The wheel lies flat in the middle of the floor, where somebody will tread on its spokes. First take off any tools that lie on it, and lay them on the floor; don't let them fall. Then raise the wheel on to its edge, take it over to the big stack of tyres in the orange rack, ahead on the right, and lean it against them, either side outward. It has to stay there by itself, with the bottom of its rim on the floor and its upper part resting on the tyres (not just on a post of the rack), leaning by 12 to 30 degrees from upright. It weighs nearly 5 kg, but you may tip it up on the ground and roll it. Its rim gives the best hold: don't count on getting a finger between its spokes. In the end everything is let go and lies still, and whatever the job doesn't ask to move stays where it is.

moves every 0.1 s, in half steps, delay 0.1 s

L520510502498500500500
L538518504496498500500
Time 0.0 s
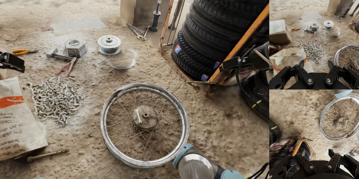C550 R606591357495587550401500489087 L408591338496588548600501507087

L579540510490496497492
L615558513486496497492
L651576517482494496486
L677588519478494496486
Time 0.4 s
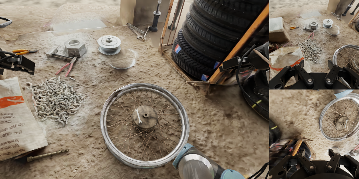C550 R606591357495587550401500489087 L416595339497589545600500508083

L693594521478492496487
L703596522476492496487
L707598520476492496486
L709600520476492496487
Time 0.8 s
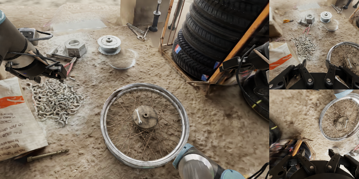C550 R606591357495587550401500489087 L435605341497593537599499510073

L709602520476492496487
L709602520476492496488
L709602520477492494487
L709602520477492494488
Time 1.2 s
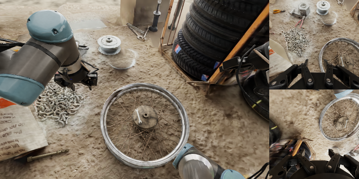C550 R606591357495587550401500489087 L460617344498596527599498514060

L711604521477492494487
L711604521477492494487
L705612520474492495486
L699620519474490495487
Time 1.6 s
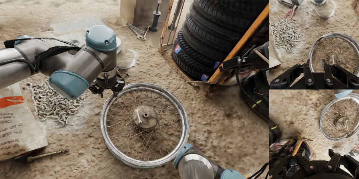C550 R606591357495587550401500489087 L488631347500599517598497518044

L675628517478492496491
L655634515484494496492
L627640512490496497500
L605646510494498497500
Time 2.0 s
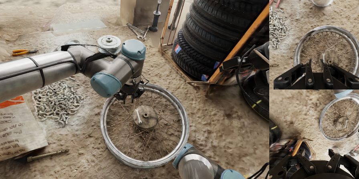C550 R606591357495587550401500489087 L507643349501600508598497521034

L578630508
L558612506
L536578504
L520550500
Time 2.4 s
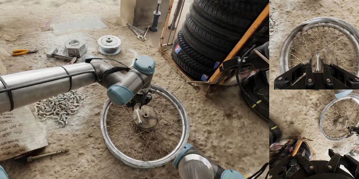C550 R606591357495587550401500489087 L520661350502600506597497522033

L510528499
L506516499
L504508498
L502506498
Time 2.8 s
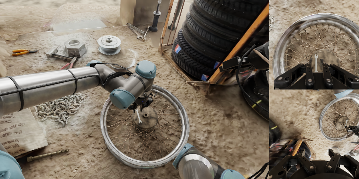C550 R606591357495587550401500489087 L522665350502600506597497522033

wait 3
L502504500
L502506500
L504506500
L504506502
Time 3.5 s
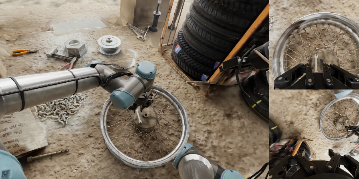C550 R606591357495587550401500489087 L522666350502600505597497522033

L504508502
L504508502
L504506502
L504506502500498498500
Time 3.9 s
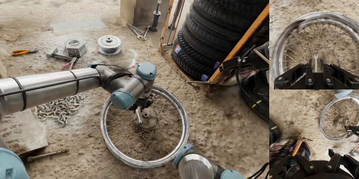C550 R606591357495587550401500489087 L522667350502600505597497522033

L504506502
L504506502
L502508500
L502508500
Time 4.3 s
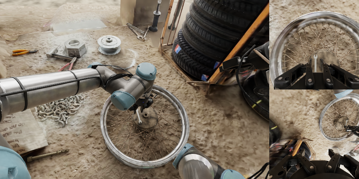C550 R606591357495587550401500489087 L523668351503600505597496523033

L500508502
L500508502
L500510502
L500510502
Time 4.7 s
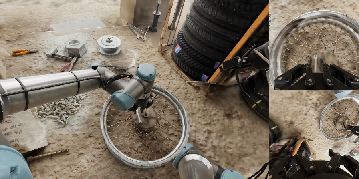C550 R606591357495587550401500489087 L523669351503600505597496523033

L500510502
L500508500
L500508500
L500508500
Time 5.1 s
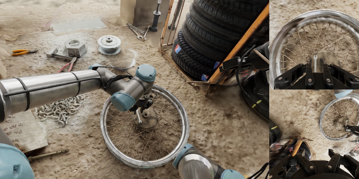C550 R606591357495587550401500489087 L523670351503600505597496523033

L500508502
L500508502
L500510502
L500510502
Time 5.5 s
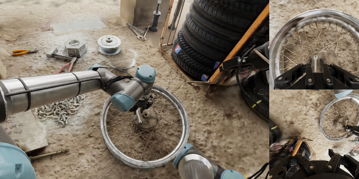C550 R606591357495587550401500489087 L523671351503600505597496523033

L500510500
L500500500
hold
L498498500
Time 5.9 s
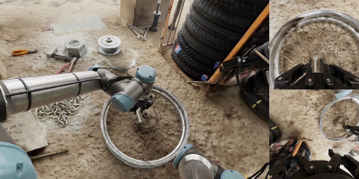C550 R606591357495587550401500489087 L523671351503600506597495523032

L498496500
L498494500
L498492500
L498492500
L500494500500500500467
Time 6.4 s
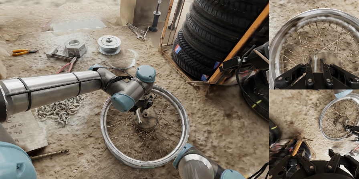C550 R606591357495587550401500489087 L523671351503600505597496523032

L500494502502500500467
L500494502502500498467
L500494502
L500494502500500498483
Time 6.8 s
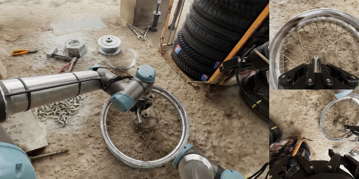C550 R606591357495587550401500489087 L523671351503600505597496523017

L500496500500500500485
L500496502500500500484
L500496502500500500485
L500496502
L500496502
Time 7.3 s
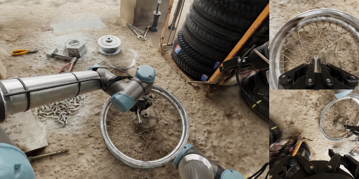C550 R606591357495587550401500489087 L523670351503600505597496523015

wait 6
L502478500
L502460500
L479424492
L457394484
R487512509496510504500 L407408467498496502490
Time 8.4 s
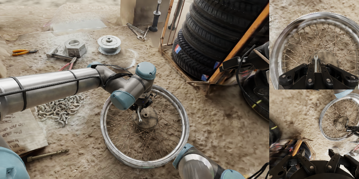C550 R606591357495587550401500489087 L523667351503600506597495523015

R474526520491520509500 L362430450498492502490
R446554541482540518495 L323462436496490504490
R420580560473558528495 L302486428496488504490
R394604580464578535490 L290500423496488504490
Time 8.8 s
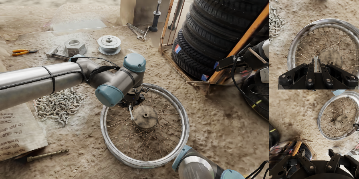C550 R604593359496588547400496497087 L508656346503600505597496525015

R374622592460590540491 L285508421496488502490
R361632601456598542491 L283510420496490502490
R355636604454604544491 L283512420494490501490
R351640606451606545491 L287530421494490501490
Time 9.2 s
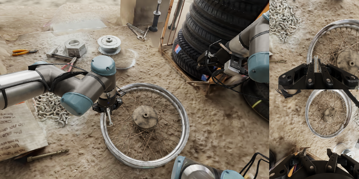C550 R592605368495593536405484528078 L485655338501600504595498530015

R349640608451606545491 L293548421494488503490
R349642608451608545490 L333598435496490502490
R347642608451608545491 L372644451498494502490
R349644604449610547491 L419676468
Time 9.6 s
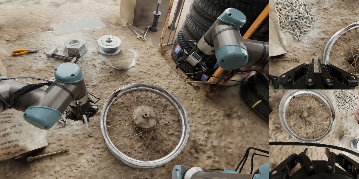C550 R572623383487597518436478573069 L458661329501600501594499534015

R351646602449612549491 L454696481
R365646589456598544493 L475678488
R376644580462584538494 L487654491
R393644562473558526500 L493618493
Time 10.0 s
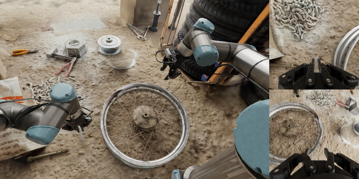C550 R557639394475596508474485595061 L450680326500600501594499535015

R407644549482536516500 L497590494
R426628533489518509500 L498560496
R444612521494508503500 L498538496
R463578510 L498522496498500500519
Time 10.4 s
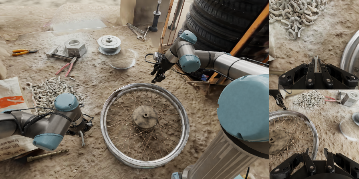C550 R544657402466594505499494600058 L450694326500600501594499535015

R478550504 L498512496498500500519
R488528501 L498508496498500500519
R494514499 L500504496498500500519
R496506500 L500504496500500500509
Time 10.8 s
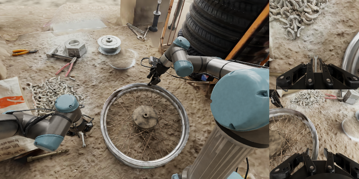C550 R540665403466594504500495600058 L450695326500600501594499535029

L500504496
L500504496
R502496500 L500504498
R502496500 L500504498
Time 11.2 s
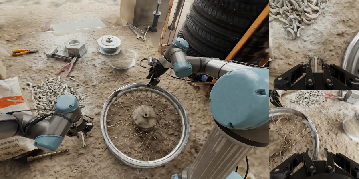C550 R540666403466594504500496600058 L450695326500600501594499535034

R502494500
R502494500
R502496500
R502494500 L500482498
R502494500 L500460498
R502494500 L498412498
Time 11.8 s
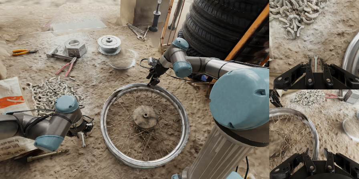C550 R540666403466594504500496600058 L450695325500600501594499535034

R502494500 L498368500
R502494500 L490328499
R502494500 L484300500
R502496502 L470282499
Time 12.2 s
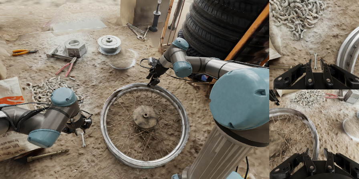C550 R540666403466594504499496600058 L449682325500600501594500535034

R502496502 L460274498
L448272497
L438272496
L430272497
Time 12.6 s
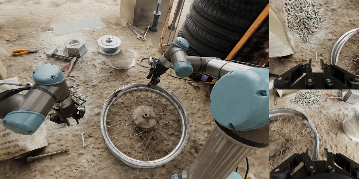C550 R540665403466594504499496600058 L445656326500600501594500535034

L426272497
L426282497
L430292497
L440326496
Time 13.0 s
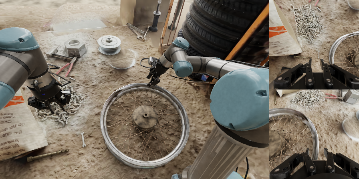C550 R540665403466594504499495600058 L436629326500600501594500535034

L452358495
L468404497
L480442496
L490468497
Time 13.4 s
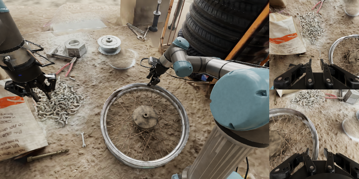C550 R540665403466594504499495600058 L431612326500600501594500535034

L494484497
L498490500
L498494500
L500496500
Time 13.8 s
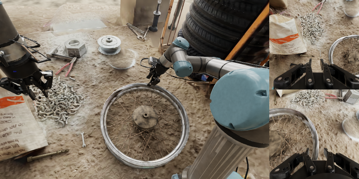C550 R540665403466594504499495600058 L429609326500600501594500535034

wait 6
R500520500500504500500
R500540500500508500500
R492566501500508500500
R482584502500506500500
R478582502
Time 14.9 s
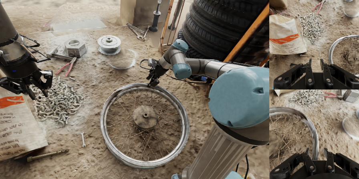C550 R540668403466594505501495600058 L430608326500600501594499535034

R476574502
R480558500
R484546500
R486538499
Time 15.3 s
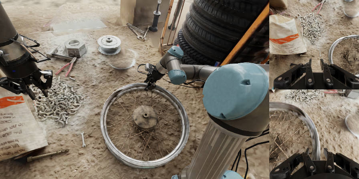C550 R538677404466594506503495600058 L429608326500600501594499535034

R486532499
R490524499
R492516499
R496510498500500500460
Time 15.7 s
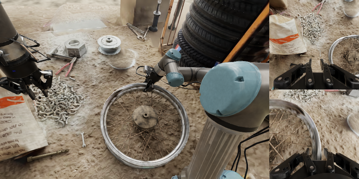C550 R536682404466594506503495600058 L429608326500600501594499535034

R496506498500500500460
R498502498500500500460
hold
R500500498500500500460
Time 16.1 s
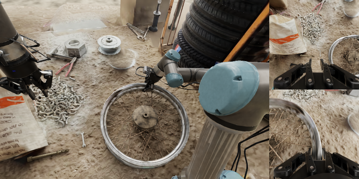C550 R536683404466594505503496600038 L429608326500600501594499535034

R502496502502500500468
R502496502502500500468
R502496502502500500468
R502496502
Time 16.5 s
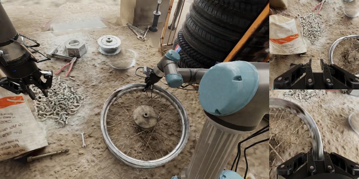C550 R535683403466594505503496600033 L429608326500600501594499535034

R502496502
R502496502
R502496502
R502496502
R502496502
R502496502
R502496502
R502496502
R502496502
R502496502
R502496502
R501496512
R502496522
R503496534
R504494545
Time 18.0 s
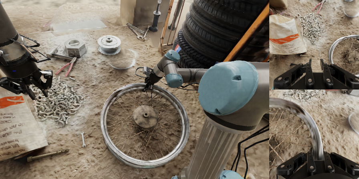C550 R535684404466594505503496600033 L429608326500600501594499535034

R505492553
R505492553
R500500500500500500490
hold
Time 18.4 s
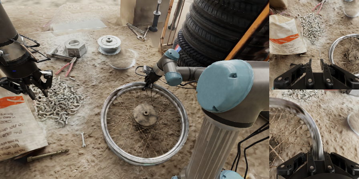C550 R535684406466594504503496600033 L429608326500600501594499535034

R501496494
R501496490
R501494490
R503496490
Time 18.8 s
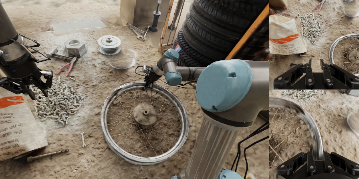C550 R535684407466594505503496600033 L429608326500600501594499535034

R503496494
R502496496
R502496498
R502494498
R502494500
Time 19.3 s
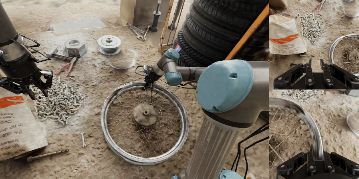C550 R535683407466594505503495600033 L429608326500600501594499535034

R502492502
R502492504
R502492504
R502494504
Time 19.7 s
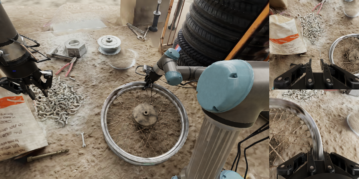C550 R535683406466594505503496600032 L429608326500600501594499535034

R501494506
R501494506
R503494510
R502494516
R503492528
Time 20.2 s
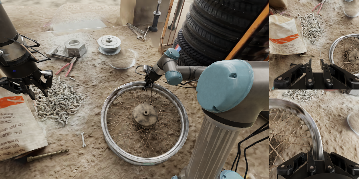C550 R535683406466594504503497600032 L429608326500600501594499535034

R504490541
R505488549
R506488545
R505490547504500502490
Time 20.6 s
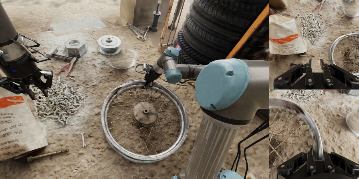C550 R535683410466594504503497600032 L429608326500600501594499535034

R505490547
R505490551
R507488555
R506488557
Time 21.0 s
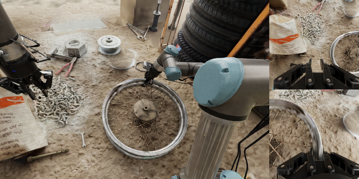C550 R535683414465594504503497600032 L429608326500600501594499535034

R506490557
R505490547
R505490549
R506488559502500502490
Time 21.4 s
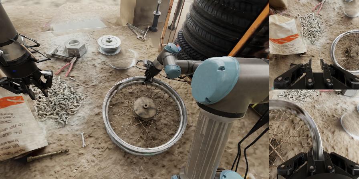C550 R536683418465593504503497600032 L429608326500600501594499535034

R508484561
R508484559
R508482565
R508478561
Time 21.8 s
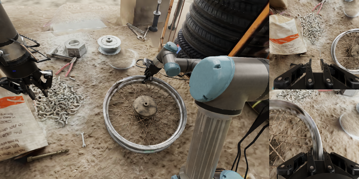C550 R536683422464593504503497600032 L429608326500600501594499535034

R506484545
R506484543
R506482541
R505484533504500502490
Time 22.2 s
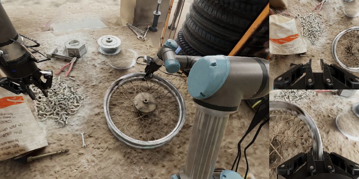C550 R536682427464593504503497600032 L429608326500600501594499535034

R505486529
R504488524
R504488522
R502490522
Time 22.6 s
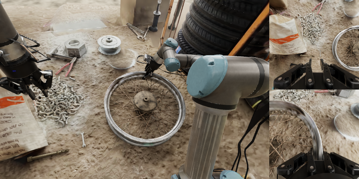C550 R536681430464593504503497600031 L429608326500600501594499535034

R502490520
R502490520
R504490518
R504490517
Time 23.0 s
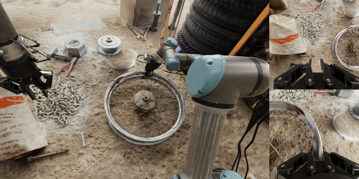C550 R536681431463593504503497600031 L429608326500600501594499535034

R504490517
R504490517
R504490517
R504490517
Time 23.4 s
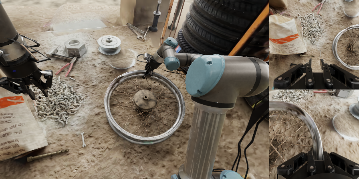C550 R536682432463593504503497600031 L429608326500600501594499535034

R504490517
R504490517
R502490516
R502490516
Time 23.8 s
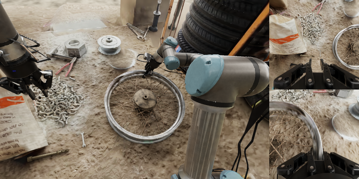C550 R537682433463593504503497600031 L429608326500600501594499535034

R503490514
R503490510
R503490508
R503490508
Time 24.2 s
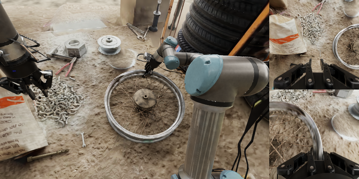C550 R536682434463593504503497600031 L429608326500600501594499535034

R500500500500500500490
hold
R500500498
R500500496
R501498494
R501498494
R503494494
R503492494
R502492496
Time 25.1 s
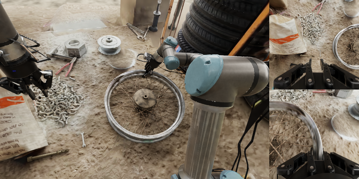C550 R537682434463593505503496600032 L429608326500600501594499535034

R502492498
R502492500
R502492504
R501492506
R501494508
R499494508
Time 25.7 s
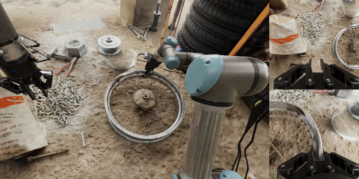C550 R537681434463593504503497600031 L429608326500600501594499535034

R499494508
R499492508
R501492506
R501492506
R501492506
R501492506
R501492506
R501492506502500500514
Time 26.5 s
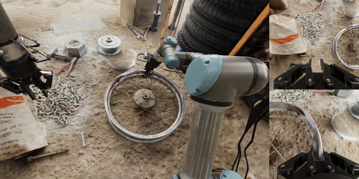C550 R537682434463593503503498600031 L429608326500600501594499535034

R501492506502500500511
R501492506502500500511
R501492506502500500511
R502492504502500500508
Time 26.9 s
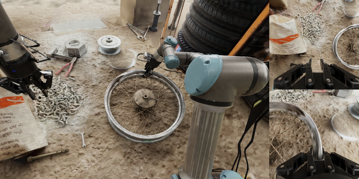C550 R537681435463593504503497600038 L429608326500600501594499535034

R502496500
R502496500
R502496500
R502496500
R500496500
R500494500
R500494500
R500498500504500498500
R500502500506500497500
R502502500506500497500
hold
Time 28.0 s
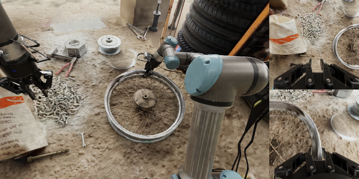C550 R537681435464593505503496600042 L429608326500600501594499535034

R498498500504498498460
R498498500502498498460
R498496500502498500460
R498496498
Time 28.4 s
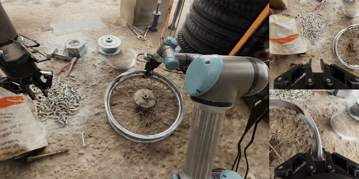C550 R537682435464593506503494600037 L429608326500600501594499535034

R500494502502500500468
R500494502502500500467
R500494502502500500467
R500494502
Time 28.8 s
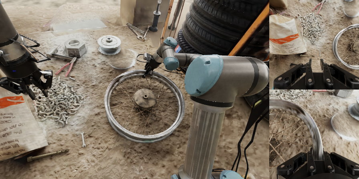C550 R537682435464593507503494600033 L429608326500600501594499535034

R500494502
R500494502
R500496502
R500496502
R500496502
R500496502
R500494502
R500494502
R500494502
R500496502
R500496502
R502490498504500502490
R503484492506500505490
R503474488508500505490
R503464486508500503490
R500454482510500503490
R498440482512500501490
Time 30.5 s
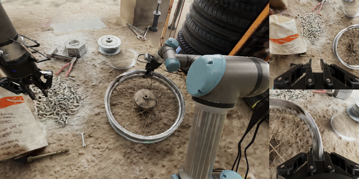C550 R537681434463593508503492600033 L429608326500600501594499535034

R498416476518500502490
R497394474522500500490
R496358463532500501490
R494342457536500500490
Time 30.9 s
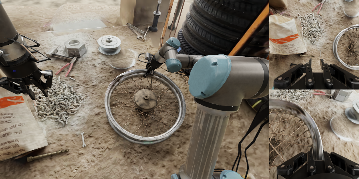C550 R538676432463592512503488599032 L429608326500600501594499535034

R493334449538498500490
R494328441542498500490
R495364451532498499490
R496364443534498499490
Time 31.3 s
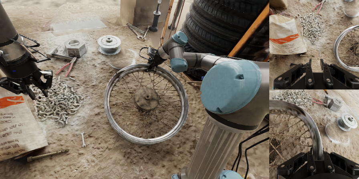C550 R537658426463589526503473596032 L429608326500600501594499535034

R494360435536500500490
R493350423540500498490
R495340409544500498490
R495374427536500500490
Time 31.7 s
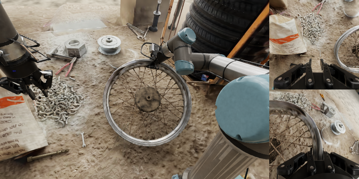C550 R537644420463586537503462592032 L429608326500600501594499535034

R494374419536500500490
R495374411538498500490
R494368395540498500490
R494360381544498498490
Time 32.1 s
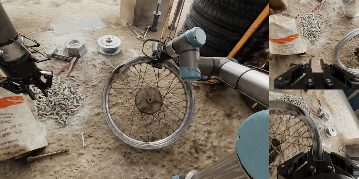C550 R537626409464578551503446584032 L429608326500600501594499535034

R495390405534500499490
R494394397536500500490
R495394391538500500490
R494390373540500500490
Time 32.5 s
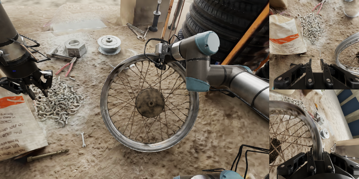C550 R537612397464569563502434575032 L429608326500600501594499535034

R494386359544500498490
R495410387534500499490
R495432409528500499490
R496450433520500500490
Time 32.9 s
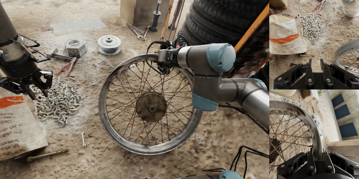C550 R536600382465559573502423563032 L429608326500600501594499535034

R497460445518500500490
R497464451516498500490
R497466453514498499490
R499466454514498499490
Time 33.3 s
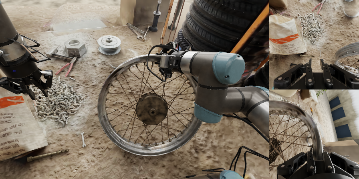C550 R536596375465553577502418558032 L429608326500600501594499535034

R499466454514500499490
R498468458514500499490
R498470458514500499490
R498470458514500499490
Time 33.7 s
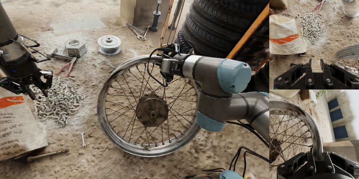C550 R536593370465550579502416554032 L429608326500600501594499535034

R498470456514500499490
R499470454514500499490
R499470454514500499490
R499470454514500499490
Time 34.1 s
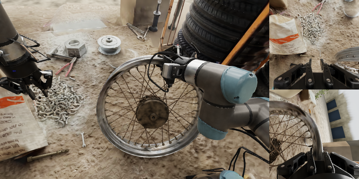C550 R535591364465546582501413550032 L429608326500600501594499535034

R499470454514500501490
R498472456514500501490
R498474456514500501490
R499474454514500501490
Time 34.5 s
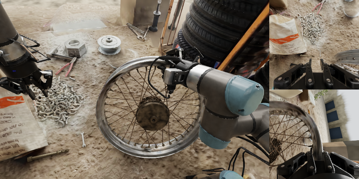C550 R535589360465543583501411546032 L429608326500600501594499535034

R499474454514500499490
R499474452514500499490
R499476452514500499490
R499476452514500499490
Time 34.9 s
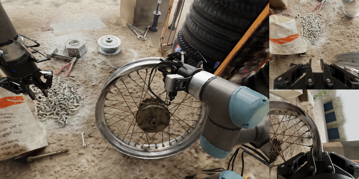C550 R535586354465538586501409541032 L429608326500600501594499535034

R499476450516500500490
R499476454514500501490
R499478454514500501490
R501478454514500501490
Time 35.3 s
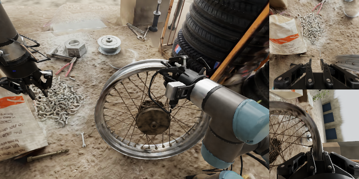C550 R535585348465534587501407536032 L429608326500600501594499535034

R499480452514500501490
R499480450514500499490
R499480450514500499490
R499480450514500499490
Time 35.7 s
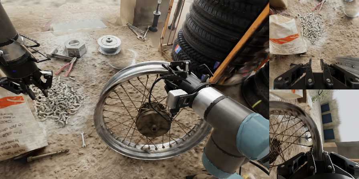C550 R535583343465530589501405532032 L429608326500600501594499535034

R501480450514500499490
R501480454514500501490
R501482454514500501490
R501482452514500501490
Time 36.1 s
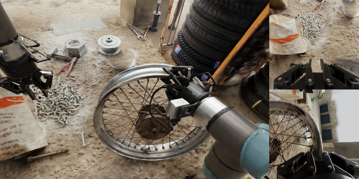C550 R534582338465526590500404528032 L429608326500600501594499535034

R501484452514500501490
R501484450514500501490
R501484450514500501490
R501484448514500501490
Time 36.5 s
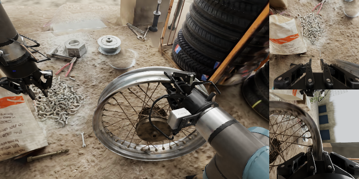C550 R534581332465521591500403523032 L429608326500600501594499535034

R501486448514500501490
R501486452514500501490
R501488452514500501490
R501488452514500501490
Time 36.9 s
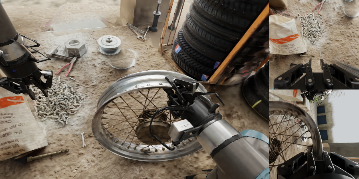C550 R534580326465517592500402518032 L429608326500600501594499535034

R501490452514500501490
R501490452514500499490
R501490454512500499490
R502492456512500501490
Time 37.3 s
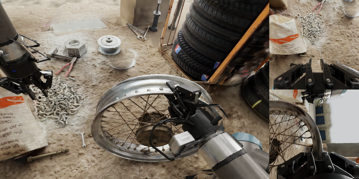C550 R534580320465512593500401513032 L429608326500600501594499535034

R502492460512500501490
R502492464510500501490
R501492470510500501490
R503494472508500501490
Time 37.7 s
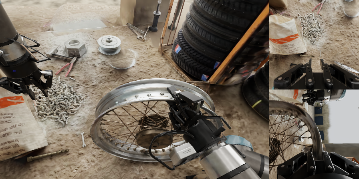C550 R534580315465508593500400508032 L429608326500600501594499535034

R503494474508500501490
R502494476506500501490
R502496478506500501490
R502496480506500501490
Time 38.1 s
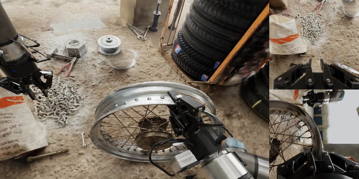C550 R533580312465506593499400506032 L429608326500600501594499535034

R502496482
R502496482
R502496484504502502490
R501496486
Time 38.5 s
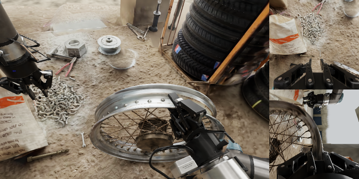C550 R533580310465504593499400504032 L429608326500600501594499535034

R501496488504500502490
R501496488
R501496490504500500490
R501496490
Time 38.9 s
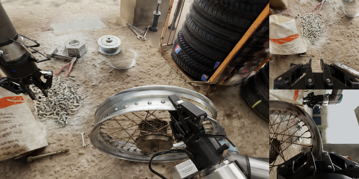C550 R533580308465503594500400503032 L429608326500600501594499535034

R501496490
R503496490
R503496490504500500490
R501496492
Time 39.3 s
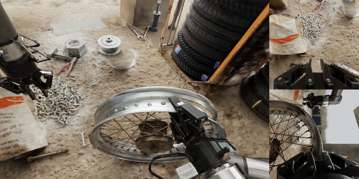C550 R533580307465502594500400502032 L429608326500600501594499535034

R501496492
R501496492
R501496490
R501498492
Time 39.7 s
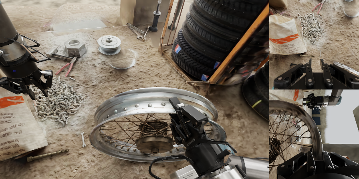C550 R533580307465501594500400501032 L429608326500600501594499535034

R501498494
R500496496
R500496498
R500496498
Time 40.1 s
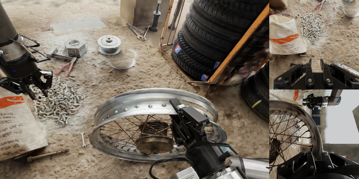C550 R534580306465501594500400501032 L429608326500600501594499535034

R500500500
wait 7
R500498500
R500496500
R500492500
R500490500
R500486500
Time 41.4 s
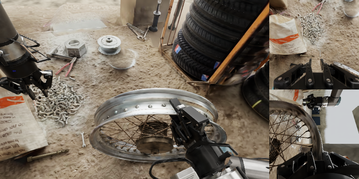C550 R534580306465501594500400501032 L429608326500600501594499535034

R502482500
R502476500
R502470500
R505462507
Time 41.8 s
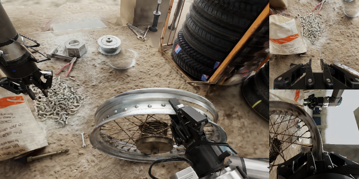C550 R533580306465502593498400501032 L429608326500600501594499535034

R509458513502504504490
R510460525501506506490
R513464533502508504490
R514468542502510504490
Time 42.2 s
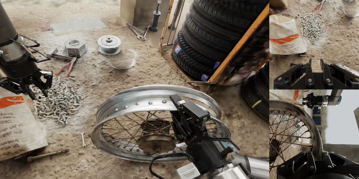C550 R533577307466502594498400501032 L429608326500600501594499535034

R516470544502510504490
R515472548502510504490
R517474548502510504490
R517476550502512504490
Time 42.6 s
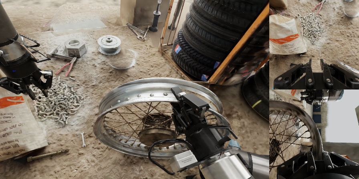C550 R535575312469502595498400501032 L429608326500600501594499535034

R517476550502512504490
R517476550502512504490
R515476550502512504490
R515478550502510504490
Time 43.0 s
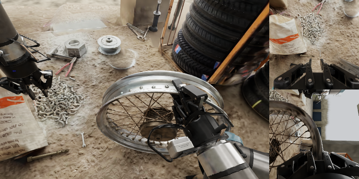C550 R536574319474502597498400502032 L429608326500600501594499535034

R515478548504510504490
R515480548504510504490
R515480548504510504490
R515480548503512506490
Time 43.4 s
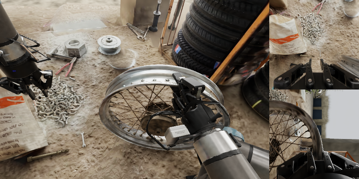C550 R538574325478503598497400502032 L429608326500600501594499535034

R515478548503512506490
R515480550503512506490
R515480550504512504490
R517480550504510504490
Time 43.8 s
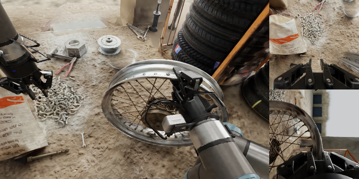C550 R539574331483503598498400502032 L429608326500600501594499535034

R515480548504510504490
R515478548504510504490
R516478546504510504490
R515478548506512505490
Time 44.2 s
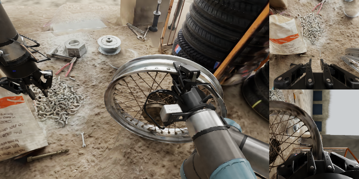C550 R541574337487503599498400503032 L429608326500600501594499535034

R515478548506512505490
R515480548506512505490
R515480548506512505490
R515480548504512504490
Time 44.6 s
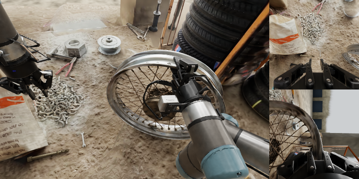C550 R542574344492503600498400502032 L429608326500600501594499535034

R516478546504510504490
R516478546504510504490
R515478548506510505490
R515478548506510505490
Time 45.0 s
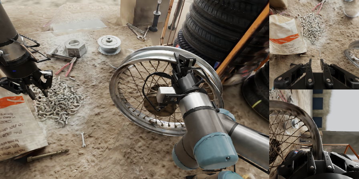C550 R543574349496503600498400503032 L429608326500600501594499535034

R515478548506512505490
R515478548506512505490
R515480548506512503490
R515480548506512503490
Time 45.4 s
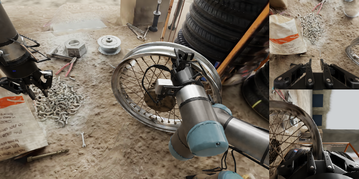C550 R545573355500503600499400503032 L429608326500600501594499535034

R516480546504510502490
R516478546504510502490
R516478546504510504490
R515478548506510505490
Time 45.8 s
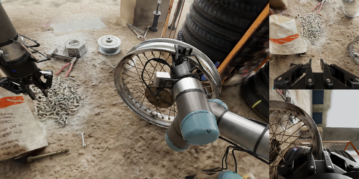C550 R546573361505503600498400503032 L429608326500600501594499535034

R515480548506512505490
R515480548506512505490
R515478548506512505490
R515480548506512503490
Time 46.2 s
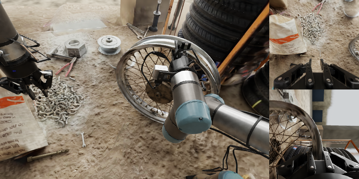C550 R548573368509503600499400503032 L429608326500600501594499535034

R516478546506512503490
R516480546506512503490
R516480546506512503490
R515480548506510503490
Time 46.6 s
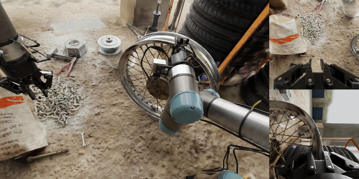C550 R549573374514503599499400503032 L429608326500600501594499535034

R515480548506510505490
R515480548506510505490
R515480548506512505490
R515480548506512505490
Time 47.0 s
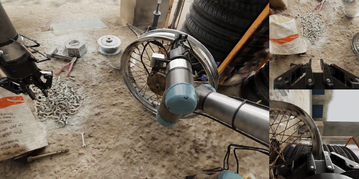C550 R551573380518502598499400503032 L429608326500600501594499535034

R514480546506512503490
R514480546504512502490
R514480546504512502490
R516480546504512502490
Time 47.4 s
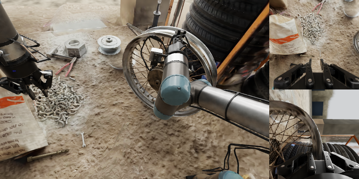C550 R552573386523502597499400503032 L429608326500600501594499535034

R515482548504510502490
R515482548506510503490
R515482548506510503490
R515482548506512503490
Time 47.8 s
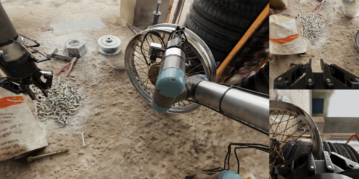C550 R554573392527503596499400503032 L429608326500600501594499535034

R514480546506512503490
R514480546506512503490
R514480546506512503490
R516480546506512503490
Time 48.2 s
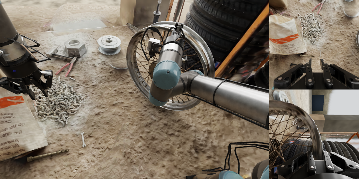C550 R555573398531502595499400503032 L429608326500600501594499535034

R516480546504512502490
R516482546504510502490
R515482548504510502490
R515482548504510502490
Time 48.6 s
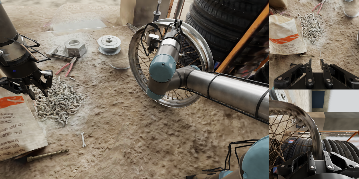C550 R557573404536502593499400503032 L429608326500600501594499535034

R514482546506510503490
R514482546506512503490
R514482546506512503490
R514482546506512503490
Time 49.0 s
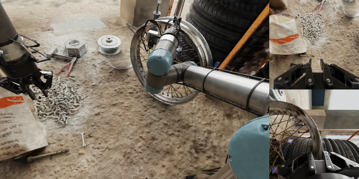C550 R558573410540502592499400503032 L429608326500600501594499535034

R516482546504512502490
R515482548504512502490
R515482548504512502490
R513482548504512502490
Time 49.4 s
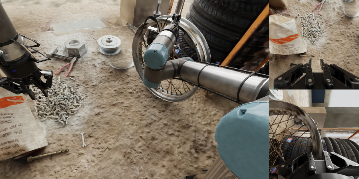C550 R559573416544502590499400503032 L429608326500600501594499535034

R514482546506510503490
R514482544506510503490
R514482544506510503490
R514482546504512502490
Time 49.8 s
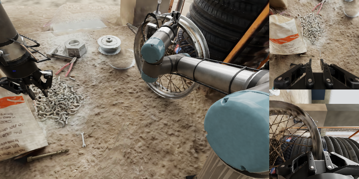C550 R561574422548502588499400502032 L429608326500600501594499535034

R516482546504512502490
R516482546504512502490
R516480546504512502490
R516480546506512503490
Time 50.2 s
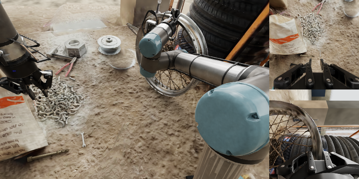C550 R562574428552502585500400503032 L429608326500600501594499535034

R514480546506510503490
R514480546506510501490
R514482546504510500490
R514482546504512500490
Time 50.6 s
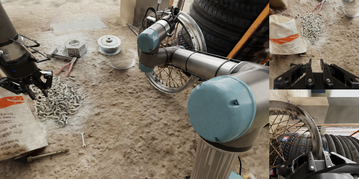C550 R564574435556502583500400502032 L429608326500600501594499535034

R514482546504512500490
R514482546504512502490
R514480546504512502490
R516480546504512502490
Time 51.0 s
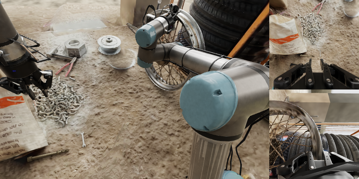C550 R565574441560502580499400503032 L429608326500600501594499535034

R514480544506512503490
R514482544506512503490
R514484544506510503490
R514484544504510502490
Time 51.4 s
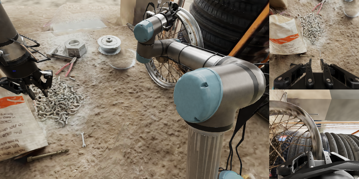C550 R566574446563502578500400503032 L429608326500600501594499535034

R514486544504510502490
R516486544504512500490
R516486544504512500490
R516486544506512501490
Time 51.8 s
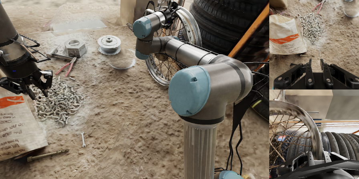C550 R568575453566502575500400503032 L429608326500600501594499535034

R514486542504512500490
R513484531504508502490
R511486527504508502490
R512488523504506502490
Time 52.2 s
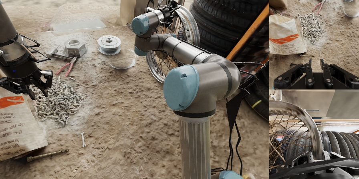C550 R569575458570501572499400503032 L429608326500600501594499535034

R512490523506506503490
R512492521506506503490
R510492521506506501490
R510492519504506500490
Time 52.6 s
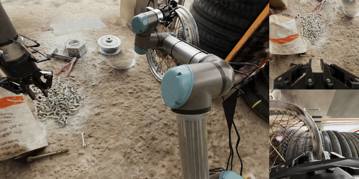C550 R570577462571502570500400502032 L429608326500600501594499535034

R510490517504506500490
R511488513504506500490
R509486509
R510488505
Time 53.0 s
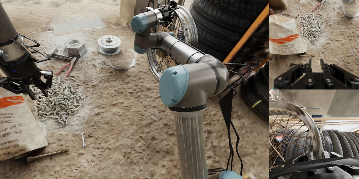C550 R571578465573501568500400502032 L429608326500600501594499535034

R508490503
R508490501
R506490501
R504488498
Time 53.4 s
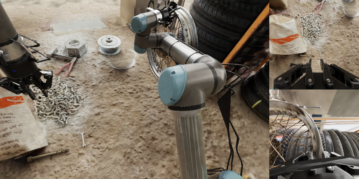C550 R572579466573501568499400502032 L429608326500600501594499535034

R504488498
R504490498
R504492498
R502492498
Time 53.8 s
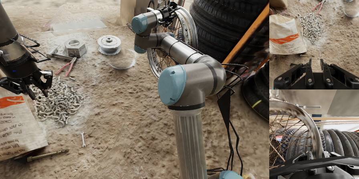C550 R572579466574501568499400502032 L429608326500600501594499535034

R502494498
R500496498
R500498498
R500500498
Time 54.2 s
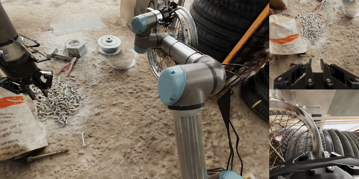C550 R573579466574501568500400501033 L429608326500600501594499535034

R500502498
R500504498
R500504498
R500504498
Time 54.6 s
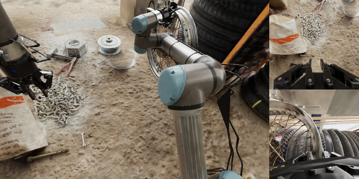C550 R573579466574500568500400500033 L429608326500600501594499535034

R498506500
R498506500
R498506500
R498506500
R496506500
R496506500
R496506500
R500500500
hold
R498498500
hold
R496496498
R496494498
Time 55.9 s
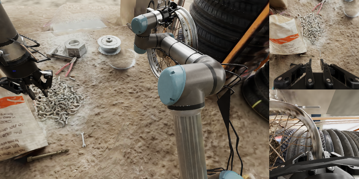C550 R572579465574500568500400500033 L429608326500600501594499535034

R494492497
R494492495
R496492496
R498492496
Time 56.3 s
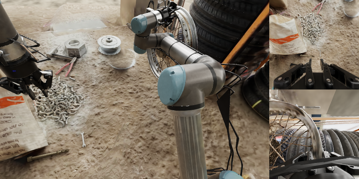C550 R572579465574500568500400501033 L429608326500600501594499535034

R498490496
R498490498
R498492498
R500492498
R500492496
R500492496
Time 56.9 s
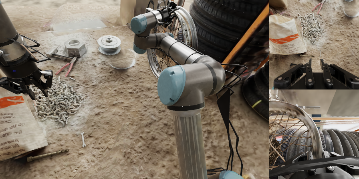C550 R572579465574501568500400501032 L429608326500600501594499535034

R500492496
R508490501502500502490
R518490504501500506490
R537490512499500510490
R557488518497500514490
R580490526494500520490
R597492534494498523490
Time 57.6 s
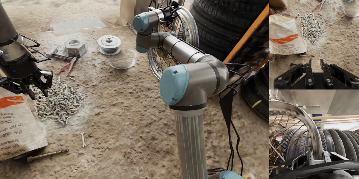C550 R574579466574503568502400502032 L429608326500600501594499535034

R613496539491498527490
R620500542491498529490
R624504542491500531490
R624508542491500531490
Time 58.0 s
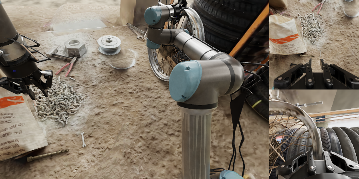C550 R587579472572514568513401506032 L429608326500600501594499535034

R615510539491500527490
R603512536491500525490
R584510528494500522490
R568508523494500518490
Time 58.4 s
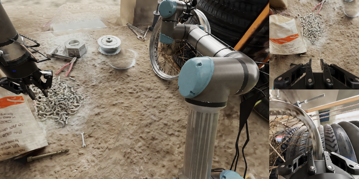C550 R601581477570525567525404510033 L429608326500600501594499535034

R545504514497500512490
R527500509499500506490
R516496504
R508494501
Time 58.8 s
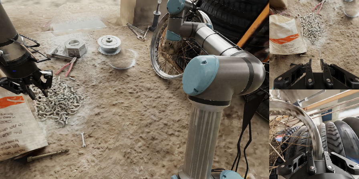C550 R607583479568530567530405512032 L429608326500600501594499535034

R504494500
R502494500
R502494500
R502494498
R504494500
R506494501
R508494501502500502490
R510496501
R510496503
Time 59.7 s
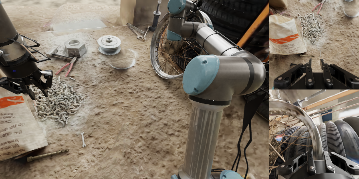C550 R608583479568531567530405513033 L429608326500600501594499535034

R508496501
R508496501500500502490
R508496501
R508496501
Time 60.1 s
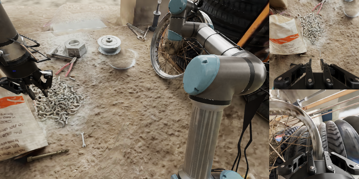C550 R609583480567531567531406512033 L429608326500600501594499535034

R508496501500500502490
R508496503
R500500500
hold
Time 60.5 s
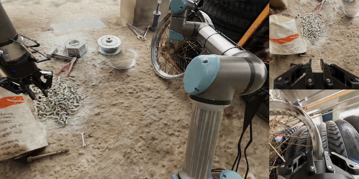C550 R610583480567532567531406513033 L429608326500600501594499535034

R498500498
R498500496
R497500494
R497500494
R496500496
R496500498
R496500498
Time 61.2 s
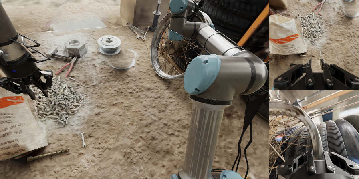C550 R610583479567532567532406512033 L429608326500600501594499535034

R496500500
R496500500498500498524
R496500500498500498524
R496500500498500500524
R496500500500500500524
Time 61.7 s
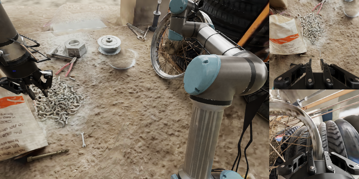C550 R610583479567531567531406512035 L429608326500600501594499535034

R496502500500498500517
R496504500
R496504500
R498504500
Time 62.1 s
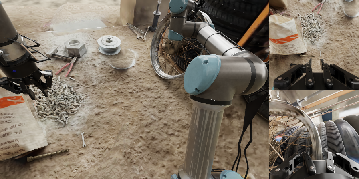C550 R609583479567531567531406512056 L429608326500600501594499535034

R498504500
R498504500
hold
hold
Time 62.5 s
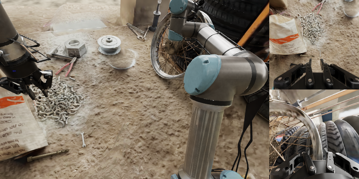C550 R609583479567531567531406512056 L429608326500600501594499535034

hold
R485494485
R469486471
R443474442
R421462420
R413458387
R411456363
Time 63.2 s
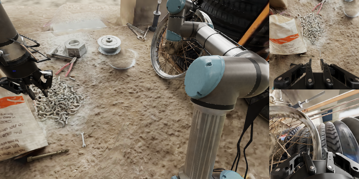C550 R603580473567531567531406513056 L429608326500600501594499535034

R420458335
R430462316
R446470334
R458476357
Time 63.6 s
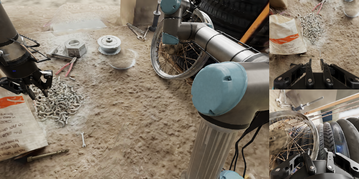C550 R594576458567531567531406513056 L429608326500600501594499535034

R473484403
R484490440
R491496467
R496498483
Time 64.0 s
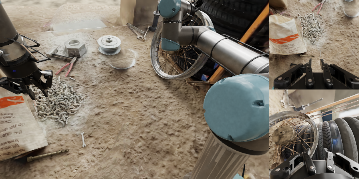C550 R589573442567531567531406513056 L429608326500600501594499535034

R499500494
hold
R502500504
R501500506
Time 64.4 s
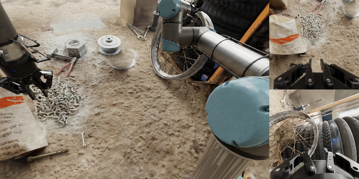C550 R589573439567531567531406513056 L429608326500600501594499535034

R501500506
R502500504
R502500504
R502502504
R502502504
R502502504
R502502504
R502502504
R502502504
R502502504
R502500504
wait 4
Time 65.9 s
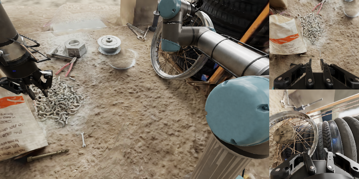C550 R589573440567531567531406512056 L429608326500600501594499535034

hold
hold
hold
hold
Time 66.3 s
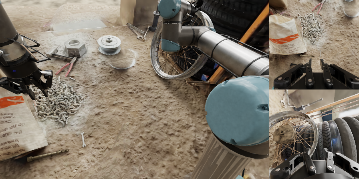C550 R589573440567531567531406513056 L429608326500600501594499535034

hold
hold
hold
hold
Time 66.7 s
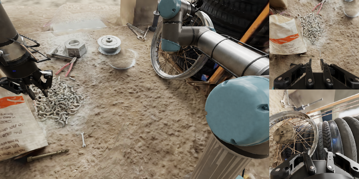C550 R589573440567531567531406513056 L429608326500600501594499535034

hold
hold
hold
hold
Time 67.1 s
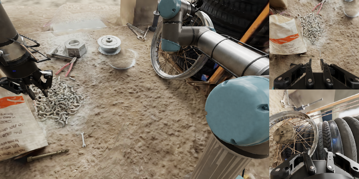C550 R589573440567531567531406513056 L429608326500600501594499535034

done
